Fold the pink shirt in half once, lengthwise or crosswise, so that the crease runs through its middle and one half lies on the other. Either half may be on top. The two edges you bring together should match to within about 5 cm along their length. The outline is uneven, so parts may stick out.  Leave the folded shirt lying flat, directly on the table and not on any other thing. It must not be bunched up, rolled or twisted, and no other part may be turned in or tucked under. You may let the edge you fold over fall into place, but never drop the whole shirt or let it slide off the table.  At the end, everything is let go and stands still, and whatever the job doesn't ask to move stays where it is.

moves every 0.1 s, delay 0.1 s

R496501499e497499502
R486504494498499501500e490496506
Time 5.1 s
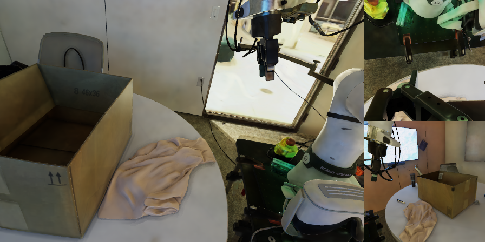C533 R568546389527593476478481404088e659463363

R470509487495498503500e478491513
R451516478492496504500e462487521
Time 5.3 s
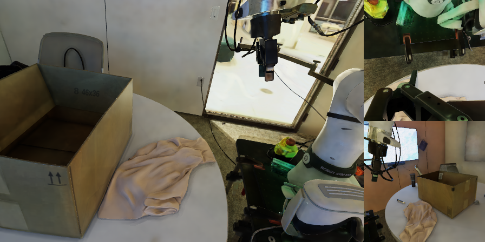C533 R566546388526593475479480404088e658463364

R434523469490496504500e444483526
R420531462489496504500e426482526
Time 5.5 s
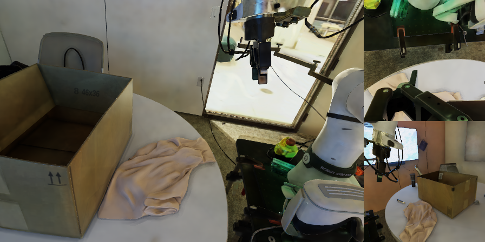C533 R558550383523593472482476405088e653461367

R410539456489496503500e408483521
R403550451491497503500e395488511
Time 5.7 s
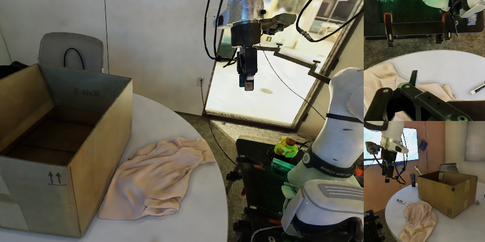C533 R546555376521592467484470406088e643459371

R400561447494498503500e385496498
R401573446498499503500e381506482
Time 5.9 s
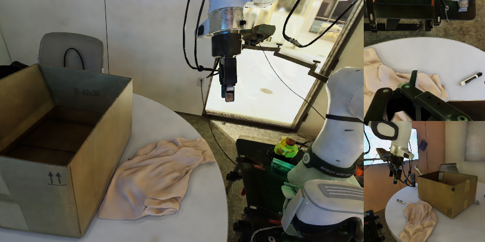C533 R532563368518591464486466407088e629457372

R405583446503499504500e382516465
R410590448507499505500e388527450
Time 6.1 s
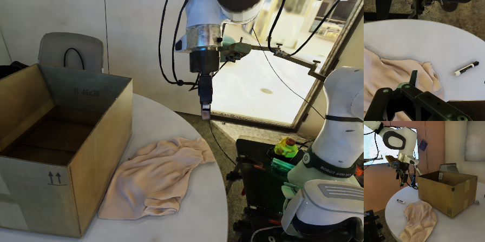C533 R519574359516592464486466407088e614458369

R417593450510499506500e399538436
R423592456514499509500e413546423
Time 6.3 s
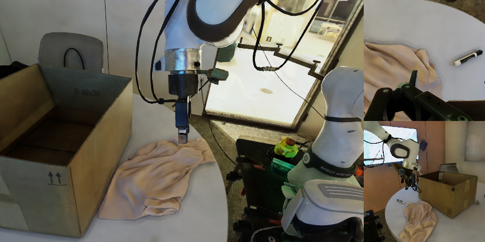C533 R508588351514593467486469406088e599462363

R429587464518497512500e430553415
R436579471519496513500e447557415
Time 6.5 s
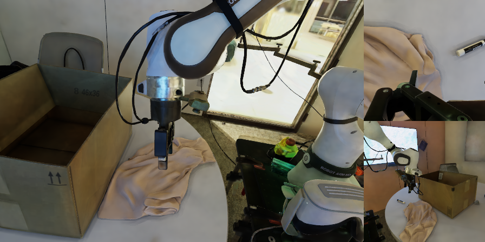C533 R499602343509596474488476404088e588468352

R443568477519495514500e462558419
R449555482518494515500e475555427
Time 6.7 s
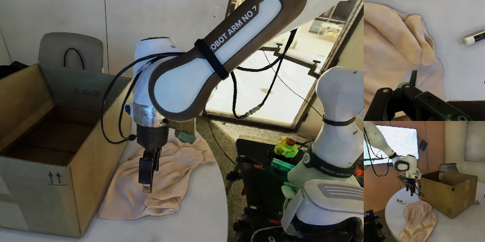C533 R492613339503599484491484402088e582475341

R455542487516494514500e485550437
R463529491513494512500e492541451
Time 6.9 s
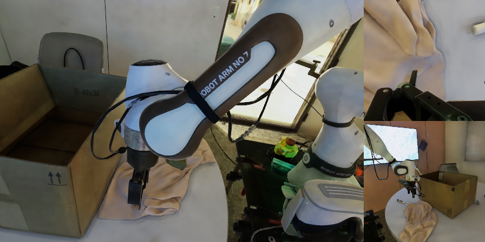C533 R486621336497600493494493400088e579482331

R471517495509496509500e496530466
R478507499505497506500e497519481
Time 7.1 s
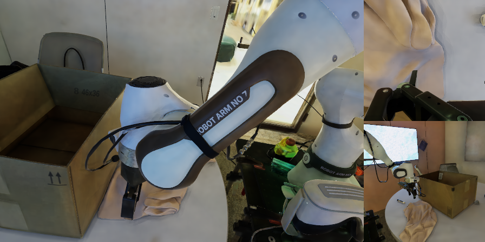C533 R483625334493600499497499400088e578487325

R484500502502498504500
R488497503
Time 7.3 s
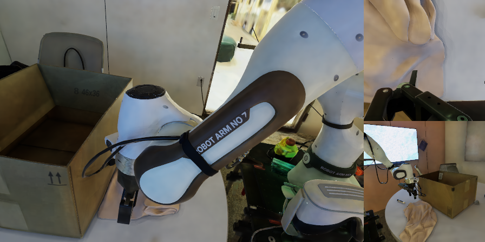C533 R481627334491600501497501400088e577489323

R490496502
R492496501
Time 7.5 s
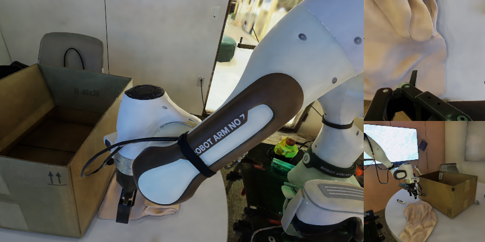C533 R481626335491600501497501400088e577489323

R493497500
R494498500
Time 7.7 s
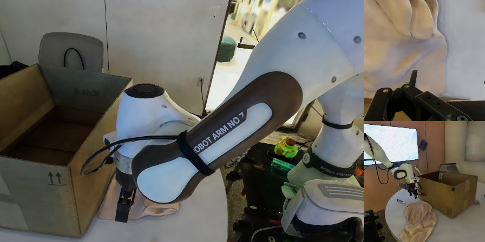C533 R480626335490599500498500400088e577489323

R496499500
hold
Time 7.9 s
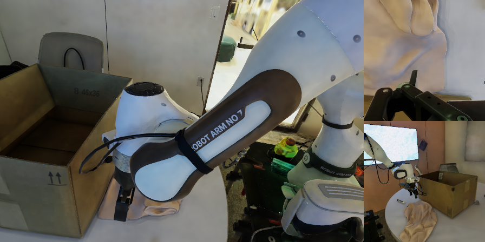C533 R479625335489599500498500400088e577489323

hold
hold
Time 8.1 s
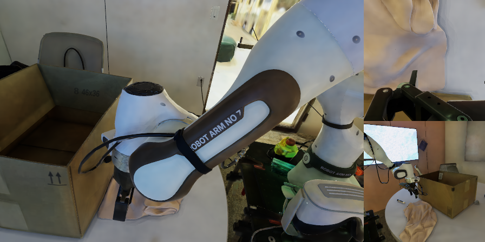C533 R479625335489599500498500400088e577490322

hold
hold
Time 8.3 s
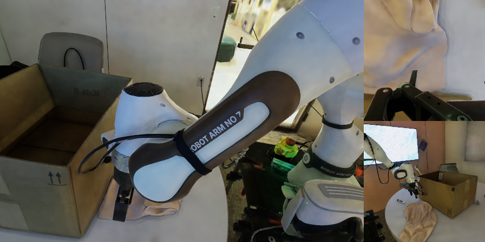C533 R479625335489599501499500400088e577490322

hold
hold
R501503500500500499460
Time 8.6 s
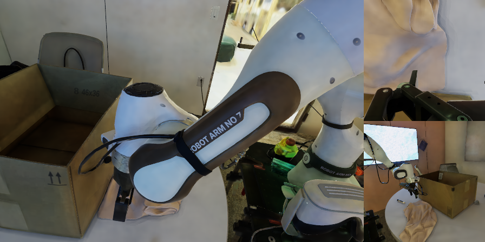C533 R479625335489599501499500400088e577490322

R502506500500500499460
R502509500500499499460
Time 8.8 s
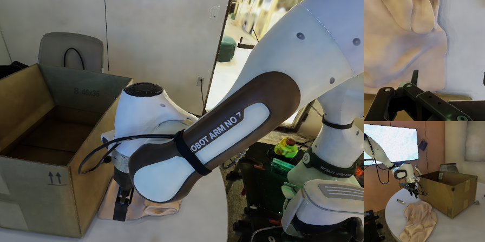C533 R479626335489599501499501400075e577490322

R502511500500499499469
R501511499500499500478
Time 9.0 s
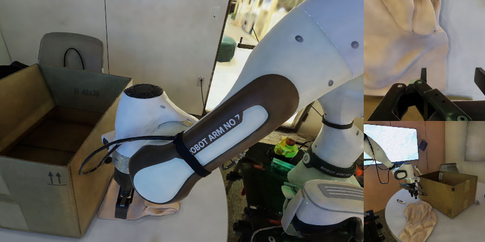C533 R479627335490599501499501400056e577491322

R501512498499498500487
R500512498
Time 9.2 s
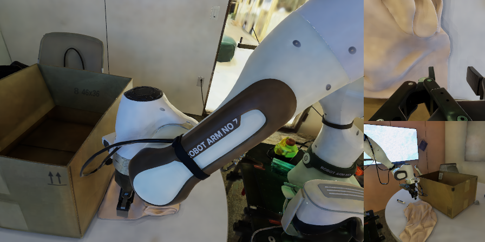C533 R480628335490599501499501400043e576492321

R499512498
R499512499
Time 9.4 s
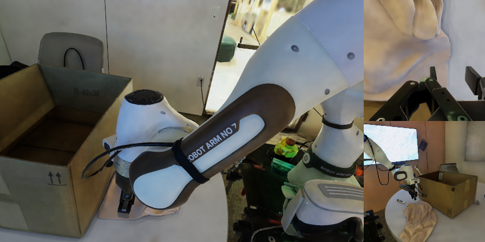C533 R480630335490599501500502400043e576492321

R498511499499499500500
R498511500
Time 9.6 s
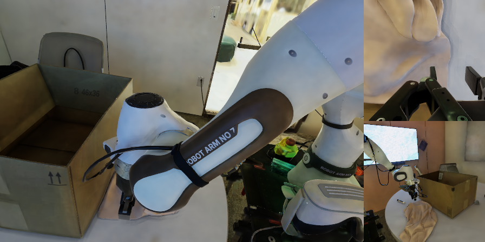C533 R481631335490600502501502400043e576493320

R497512499
R497511499
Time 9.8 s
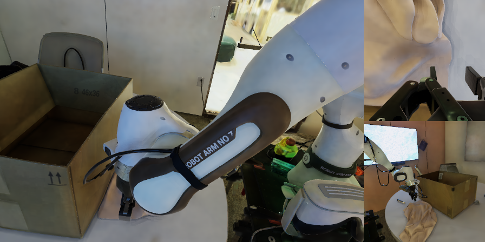C533 R481632335490600502501502400043e575494320

R497512499
R497512499
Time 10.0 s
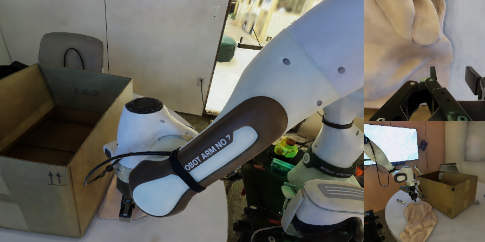C533 R481634335490600502501502400043e575495320

R497511499
R496511499
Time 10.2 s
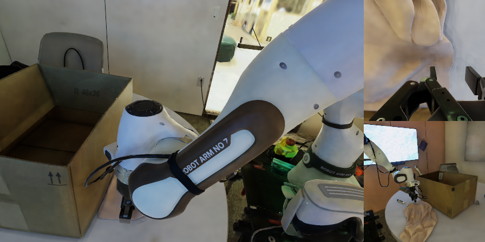C533 R481635335490600502501502400043e574496320

R496511498
R496511498
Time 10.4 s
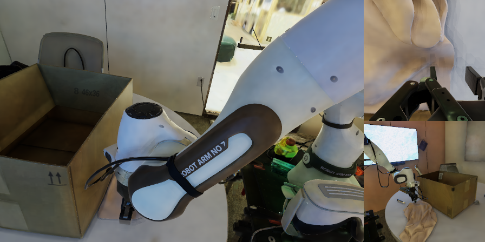C533 R481636335491600502501502400043e573497320

R497511498
R497512498
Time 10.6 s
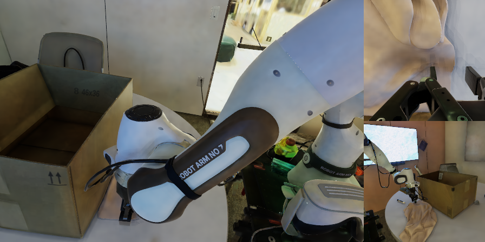C533 R481638335491600502501502400043e573497320

R497511499
R497512499
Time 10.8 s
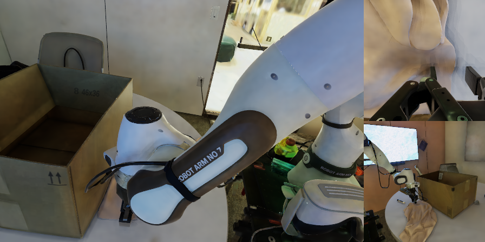C533 R480638335490600502501502400043e572498320

R498514499
R498515499
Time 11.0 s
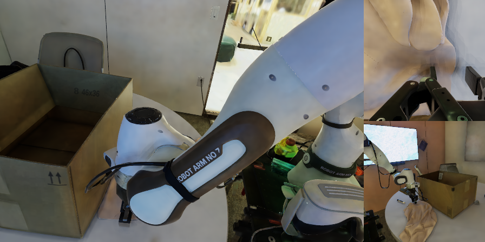C533 R480639335490599502501502400043e572498320

R498517499
R499519499
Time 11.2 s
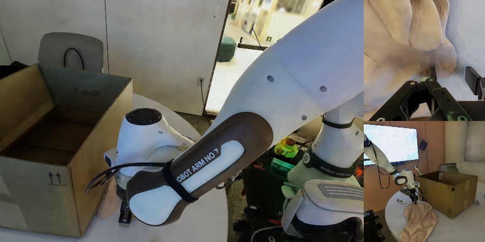C533 R480639335490599502501502400043e572498320

R500500500500500500500
R500500500
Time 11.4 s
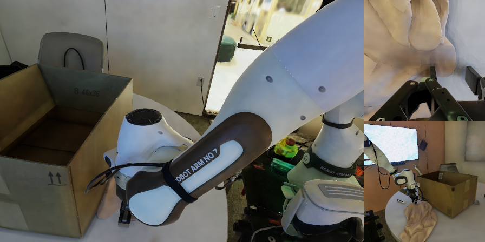C533 R480639335489599501501501400044e572499320

R501499500
hold
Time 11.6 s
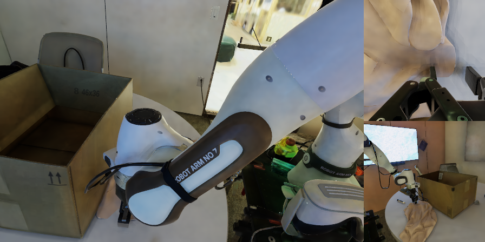C533 R479639335489599501501501400044e572499320

R502500500500500500460
R502500500500500500460
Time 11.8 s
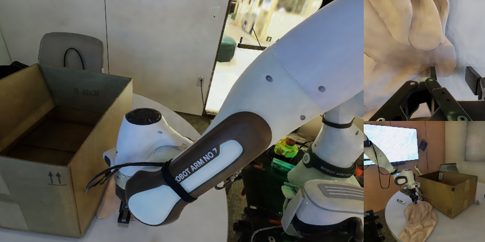C533 R479639335489599501501502400041e572499320

R503501500500500499460
R504502498500500499469
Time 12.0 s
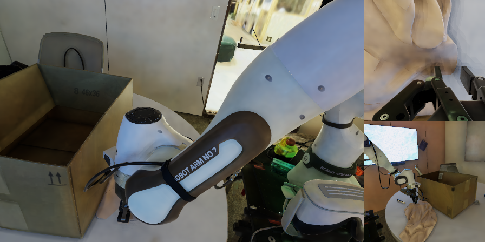C533 R479639336488599502501502400022e572498320

R505502497500500499478
R506503498500500498488
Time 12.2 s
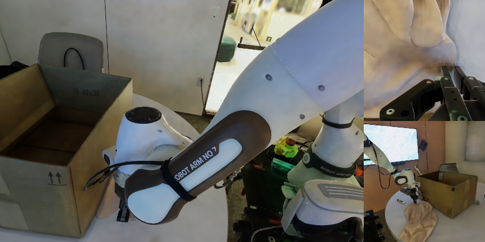C533 R479639336488599502501502400009e572498320

R506503499500500499491
R505502500500500499492
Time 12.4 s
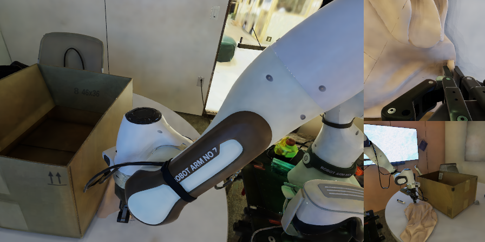C533 R479639335488599502501502400009e572498320

R505502500500500499492
R504502501
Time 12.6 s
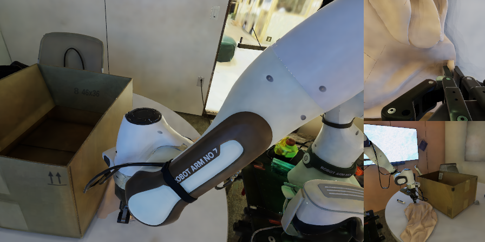C533 R479639335489599502502502400009e572499320

R504501501
R504501501
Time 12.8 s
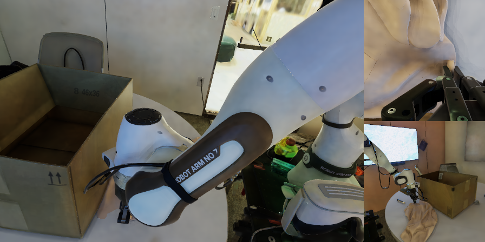C533 R479639335489599502502502400009e572498320

R504501501
R504501501
R504501501
R504501501
R504501501
R504501501
R504501501
R504501501
R504501501
R505496500497501501492
R506491500495500502492
R508480501491499505492
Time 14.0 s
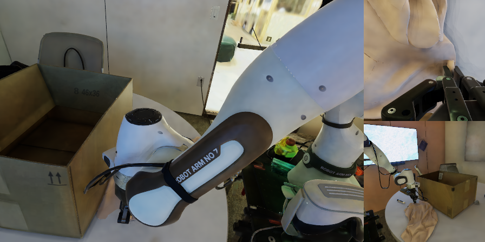C533 R479639335488599501502502400009e572498321

R509470501487498508492
R512455503482497512492
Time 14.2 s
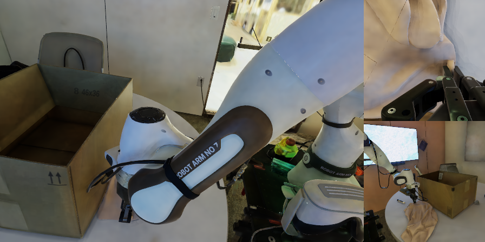C533 R480638335485599497502498400009e572495324

R513443505479497514492
R516434510477496515492
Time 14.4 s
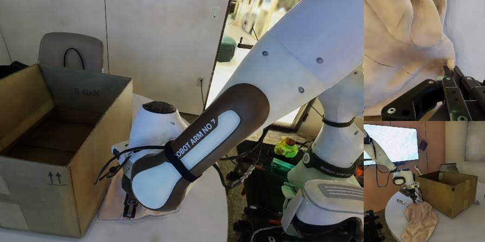C533 R481633335479597489504489401008e572489330

R519430513476496516492
R522430518476496516492
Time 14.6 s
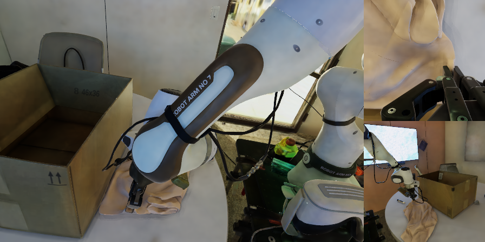C533 R483625337473594477506478403008e574482339

R524432520476495516492
R527436521475495516492
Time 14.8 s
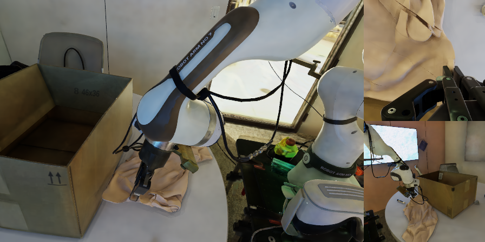C533 R485617340467588467509468406008e579475347

R528438523475495516492
R528441527475495516492
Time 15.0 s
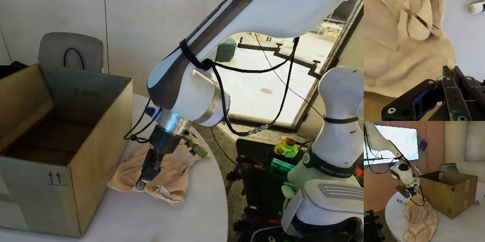C533 R489610343462582456514458410008e584470354

R528443532474496515492
R527445537474497515492
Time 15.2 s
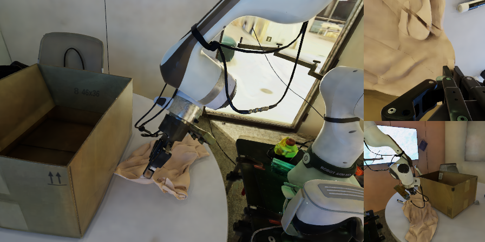C533 R493603348459573446519449416008e589466360

R527448542474498515492
R526456543476498514492
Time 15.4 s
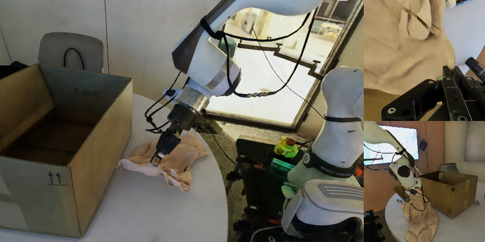C533 R497597354455563436524440424008e593464366

R524462542479499513492
R520469537482499511492
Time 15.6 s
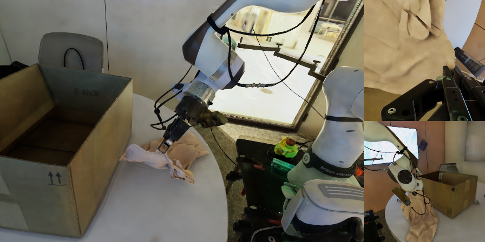C533 R501592361452552429527433431008e595463370

R517475537483500510492
R515479539484500509492
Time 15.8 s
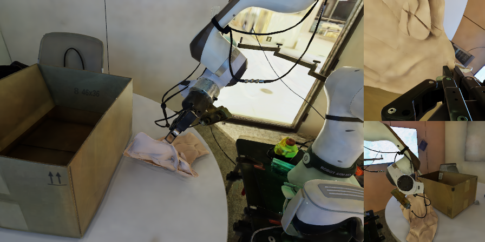C533 R504587366450543425530428438008e595463373

R514484543484500509492
R512489548485501508492
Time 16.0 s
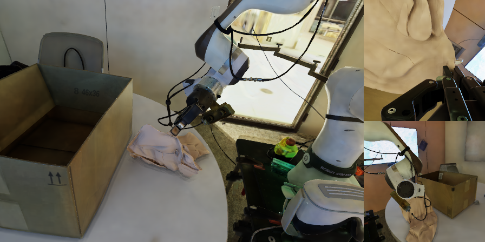C533 R507585371448535422533424444008e593464376

R510493551486501508492
R508496553487501507492
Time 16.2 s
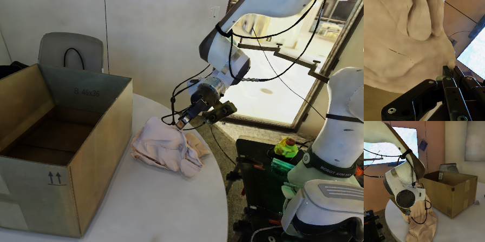C533 R510583377446527420534421450008e590466379

R504499541491500506492
R504503542493501505492
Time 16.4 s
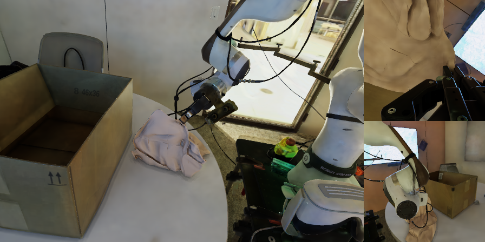C533 R512583383444520420535418455008e586469383

R504504543493501505492
R506505549492502505492
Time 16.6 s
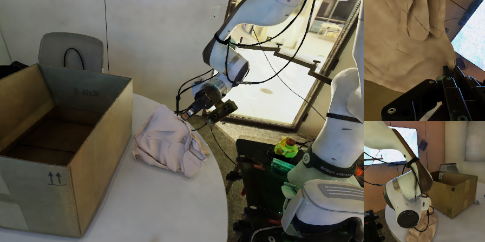C533 R513584388443517420536417458008e582472386

R505504542494501504492
R506508544496502503492
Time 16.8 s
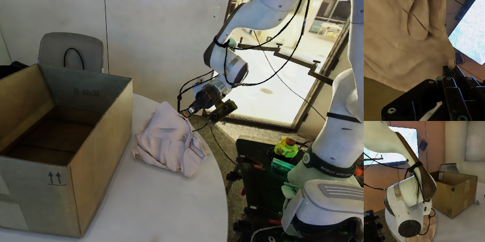C533 R514585394441512420536415461008e579476389

R506511544497502503492
R507513548498502502492
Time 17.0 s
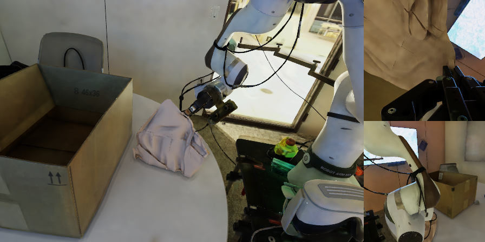C533 R515586399440511421535414462008e577479393

R505510539499501503492
R505515539500502502492
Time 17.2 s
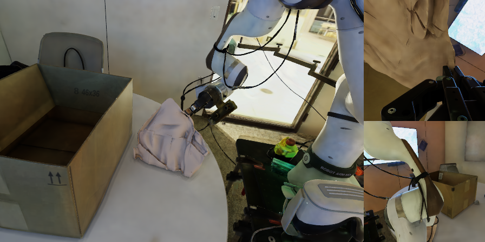C533 R517589404438510422534413463008e575482396

R505519540500502501492
R505524543501503501492
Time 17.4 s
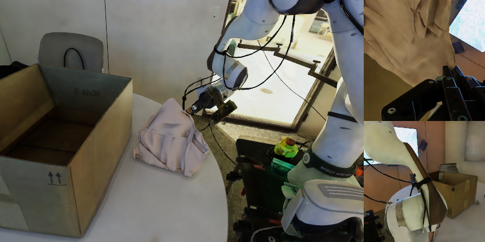C533 R518591408437510423532413463008e574485399

R503518535
R502522534500502502492
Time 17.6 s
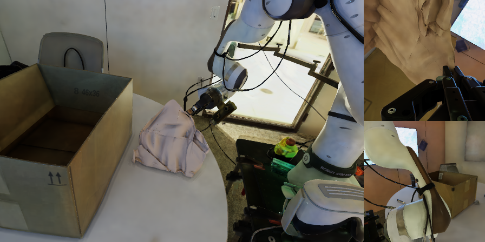C533 R520595413436511424530413462008e573488401

R500523531500502502492
R499523530500503502492
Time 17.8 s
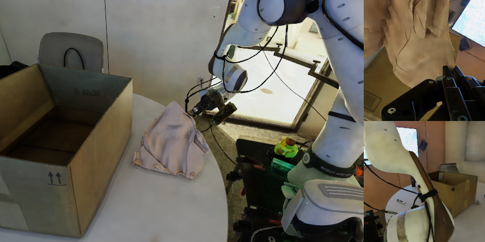C533 R521598417435511425529412462008e571492404

R497521528500503503492
R496517525500503503492
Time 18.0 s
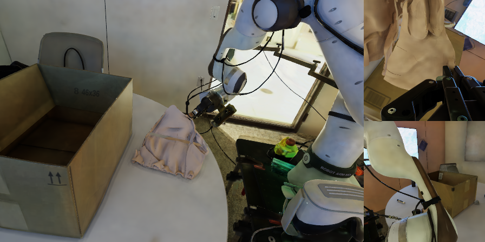C533 R522602419435512425527411462008e570495406

R495513522501503504492
R494510519501502504492
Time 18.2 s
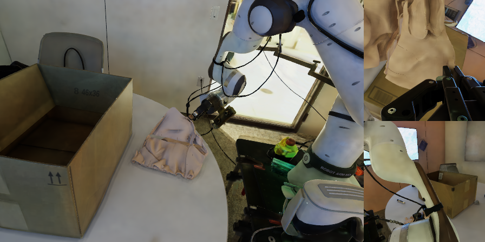C533 R522606421434512426526411462008e569498408

R494507517501502504492
R493505516501502504492
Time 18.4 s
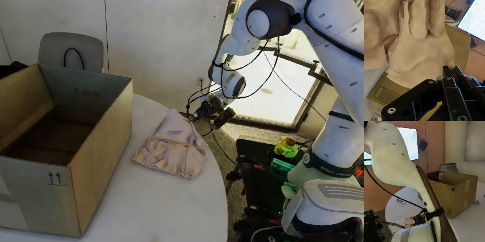C533 R523607422434513426525411462008e569500409

R494504515501503504492
R494504515501503504492
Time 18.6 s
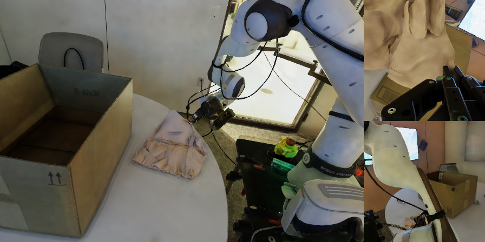C533 R523609423434513426525411462008e569501410

R494504515501503505492
R494502515501502505492
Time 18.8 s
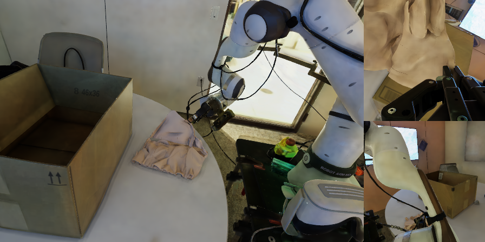C533 R523610423433513427524411462008e568502410

R493499513501502505492
R493497512501502505492
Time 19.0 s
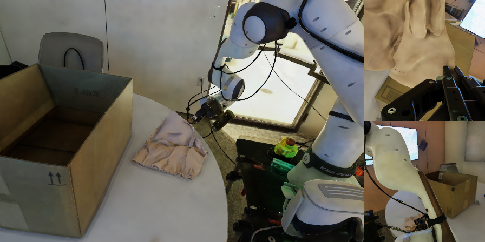C533 R523611424433513427524411462008e568502411

R493496512501502505492
R493495511501502505492
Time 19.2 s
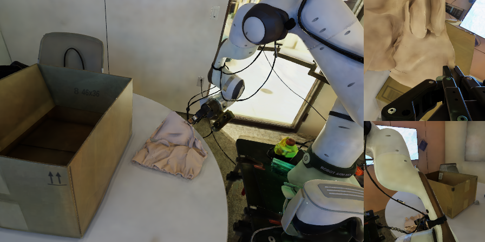C533 R523611424433513427524411462008e568503411

R493495511501502505492
R495496510501501504492
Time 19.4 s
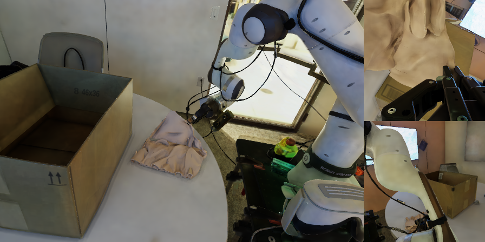C533 R522610425432512428526411462008e568503411

R497498507
R499500504
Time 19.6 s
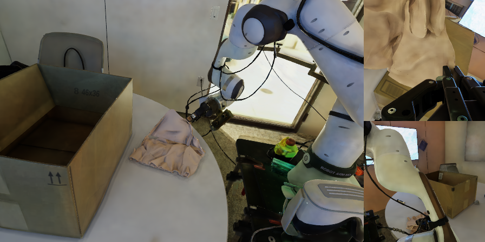C533 R521610427431511428527412461008e568504412

hold
hold
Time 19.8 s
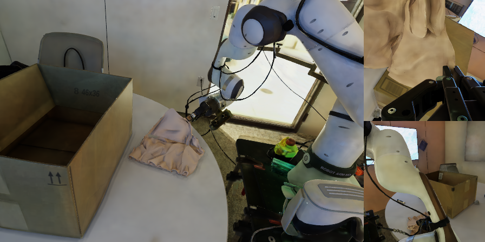C533 R521610427431510428528412461008e568504412

hold
hold
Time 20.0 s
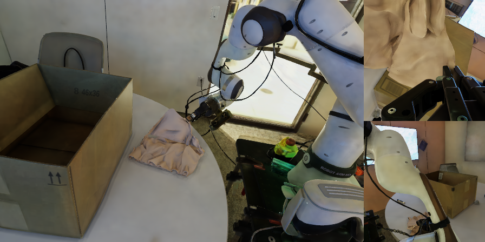C533 R521610427431510428528412461008e568504412

hold
R502501506500500499531
R503504513500500499531
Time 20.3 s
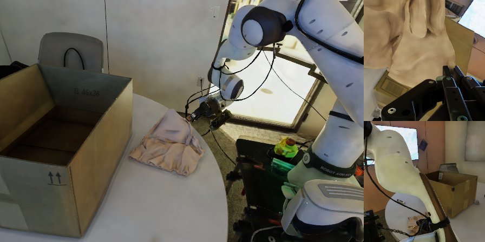C533 R521610427431510428528412461009e568505412

R507502527501500499530
R510501539501500499521
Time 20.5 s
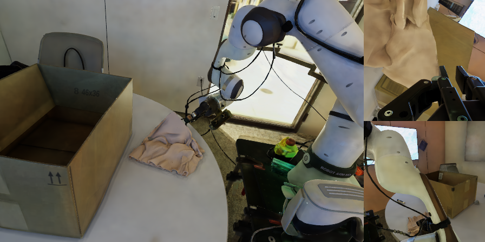C533 R521610429431511428528413460027e569505413

R512489544506500497512
R513478543511499495500
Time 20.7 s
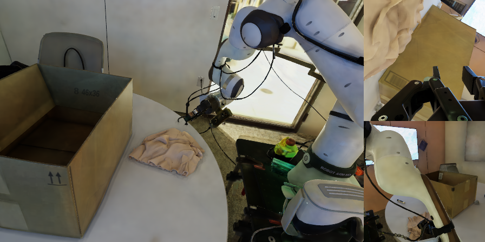C533 R523610436430512430528414457040e570506415

R511467532515498493500
R507459520518498492500
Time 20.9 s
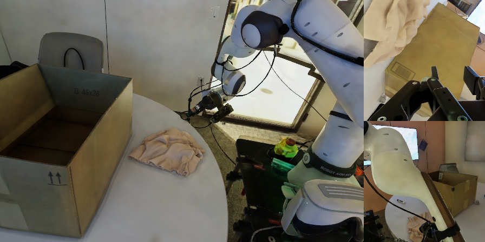C533 R525607443430517431528417452040e571504415

R503458508520499491500
R501458499521500490500
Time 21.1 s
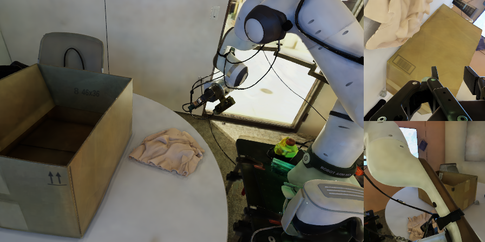C533 R526601448431525432527422444040e572498412

R502463491519501490500
R504467488517501491500
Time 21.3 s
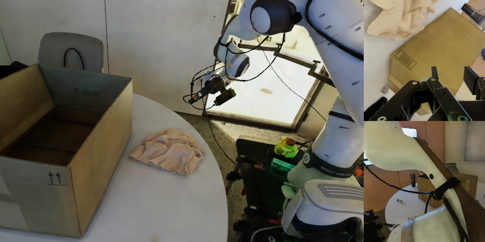C533 R525595449433535435525427436040e573491406

R506478488511502493500
R507488489505502495500
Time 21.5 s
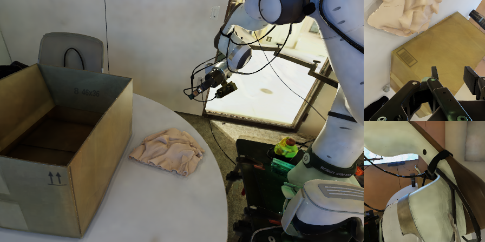C533 R524590448434542437523432430040e575486401

R508496491502503496500
R509502493501503496500
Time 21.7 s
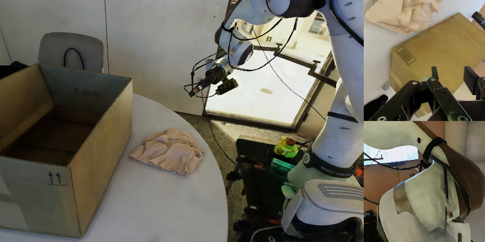C533 R524589447434542438523433430040e576483399

R508503494501502496500
R506501494501501496500
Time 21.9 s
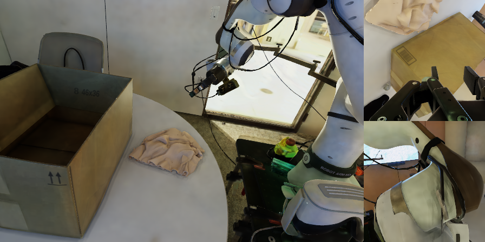C533 R525590447434543439522433429040e577483399

R505498495500501497500
R502497496
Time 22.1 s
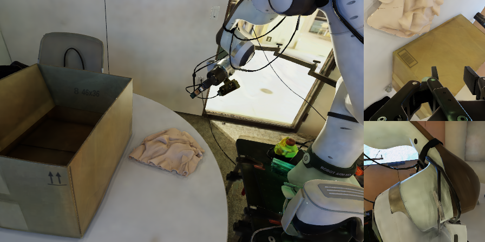C533 R526590446434544439520433429040e577482398

R501497498
hold
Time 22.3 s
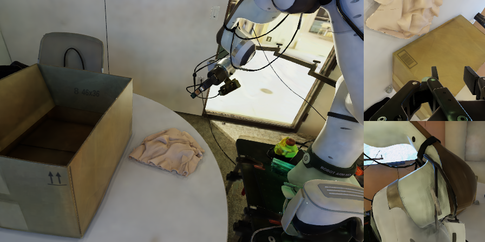C533 R526589445434545439520432429040e578481397

hold
hold
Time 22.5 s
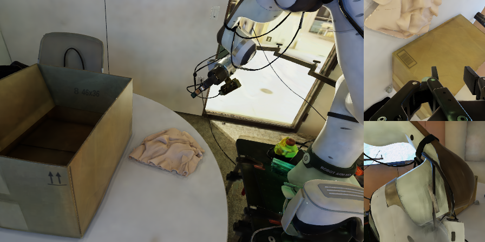C533 R526589445434545439519432429040e578480397

R500502501
R500502501
R500502501
R500502501
R500502501
R500502501
R500502501
R500502501
R500502501
hold
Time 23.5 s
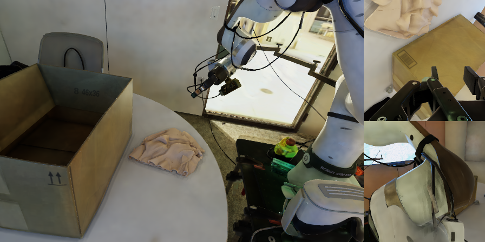C533 R526589445434545439519432429040e578480397

hold
hold
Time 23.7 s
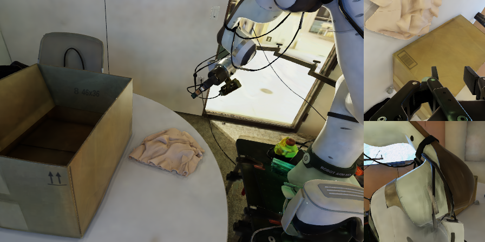C533 R526590445434545439519432429040e578480397

R499499502
R499499502
R499499501
hold
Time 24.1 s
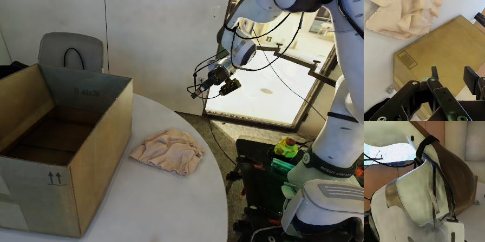C533 R526590445435545439519432429040e578480397

hold
hold
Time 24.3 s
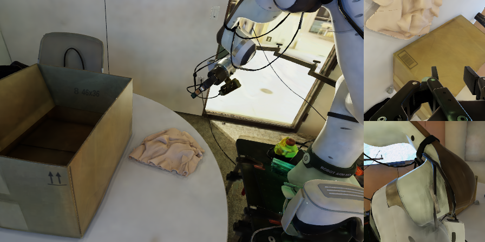C533 R526590446435545439519432429040e578480397

hold
hold
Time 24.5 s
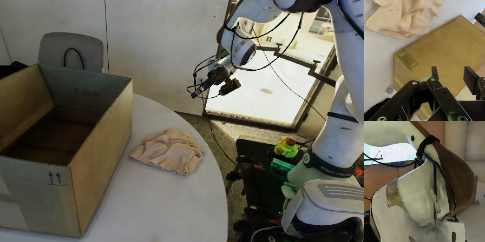C533 R526590446435545439519432429040e578480397

hold
hold
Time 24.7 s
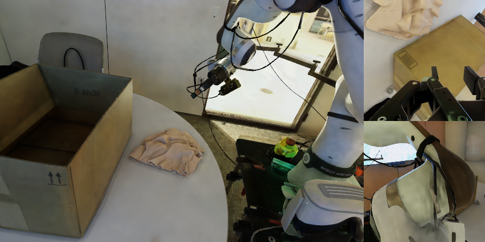C533 R526590446435545439519432429040e578480397

hold
hold
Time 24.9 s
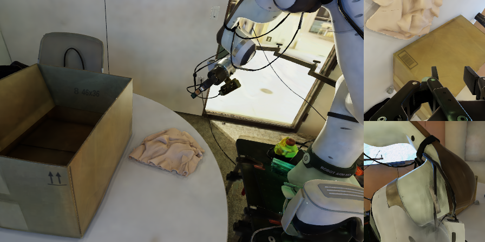C533 R526590446435545439519432429040e578480397

done
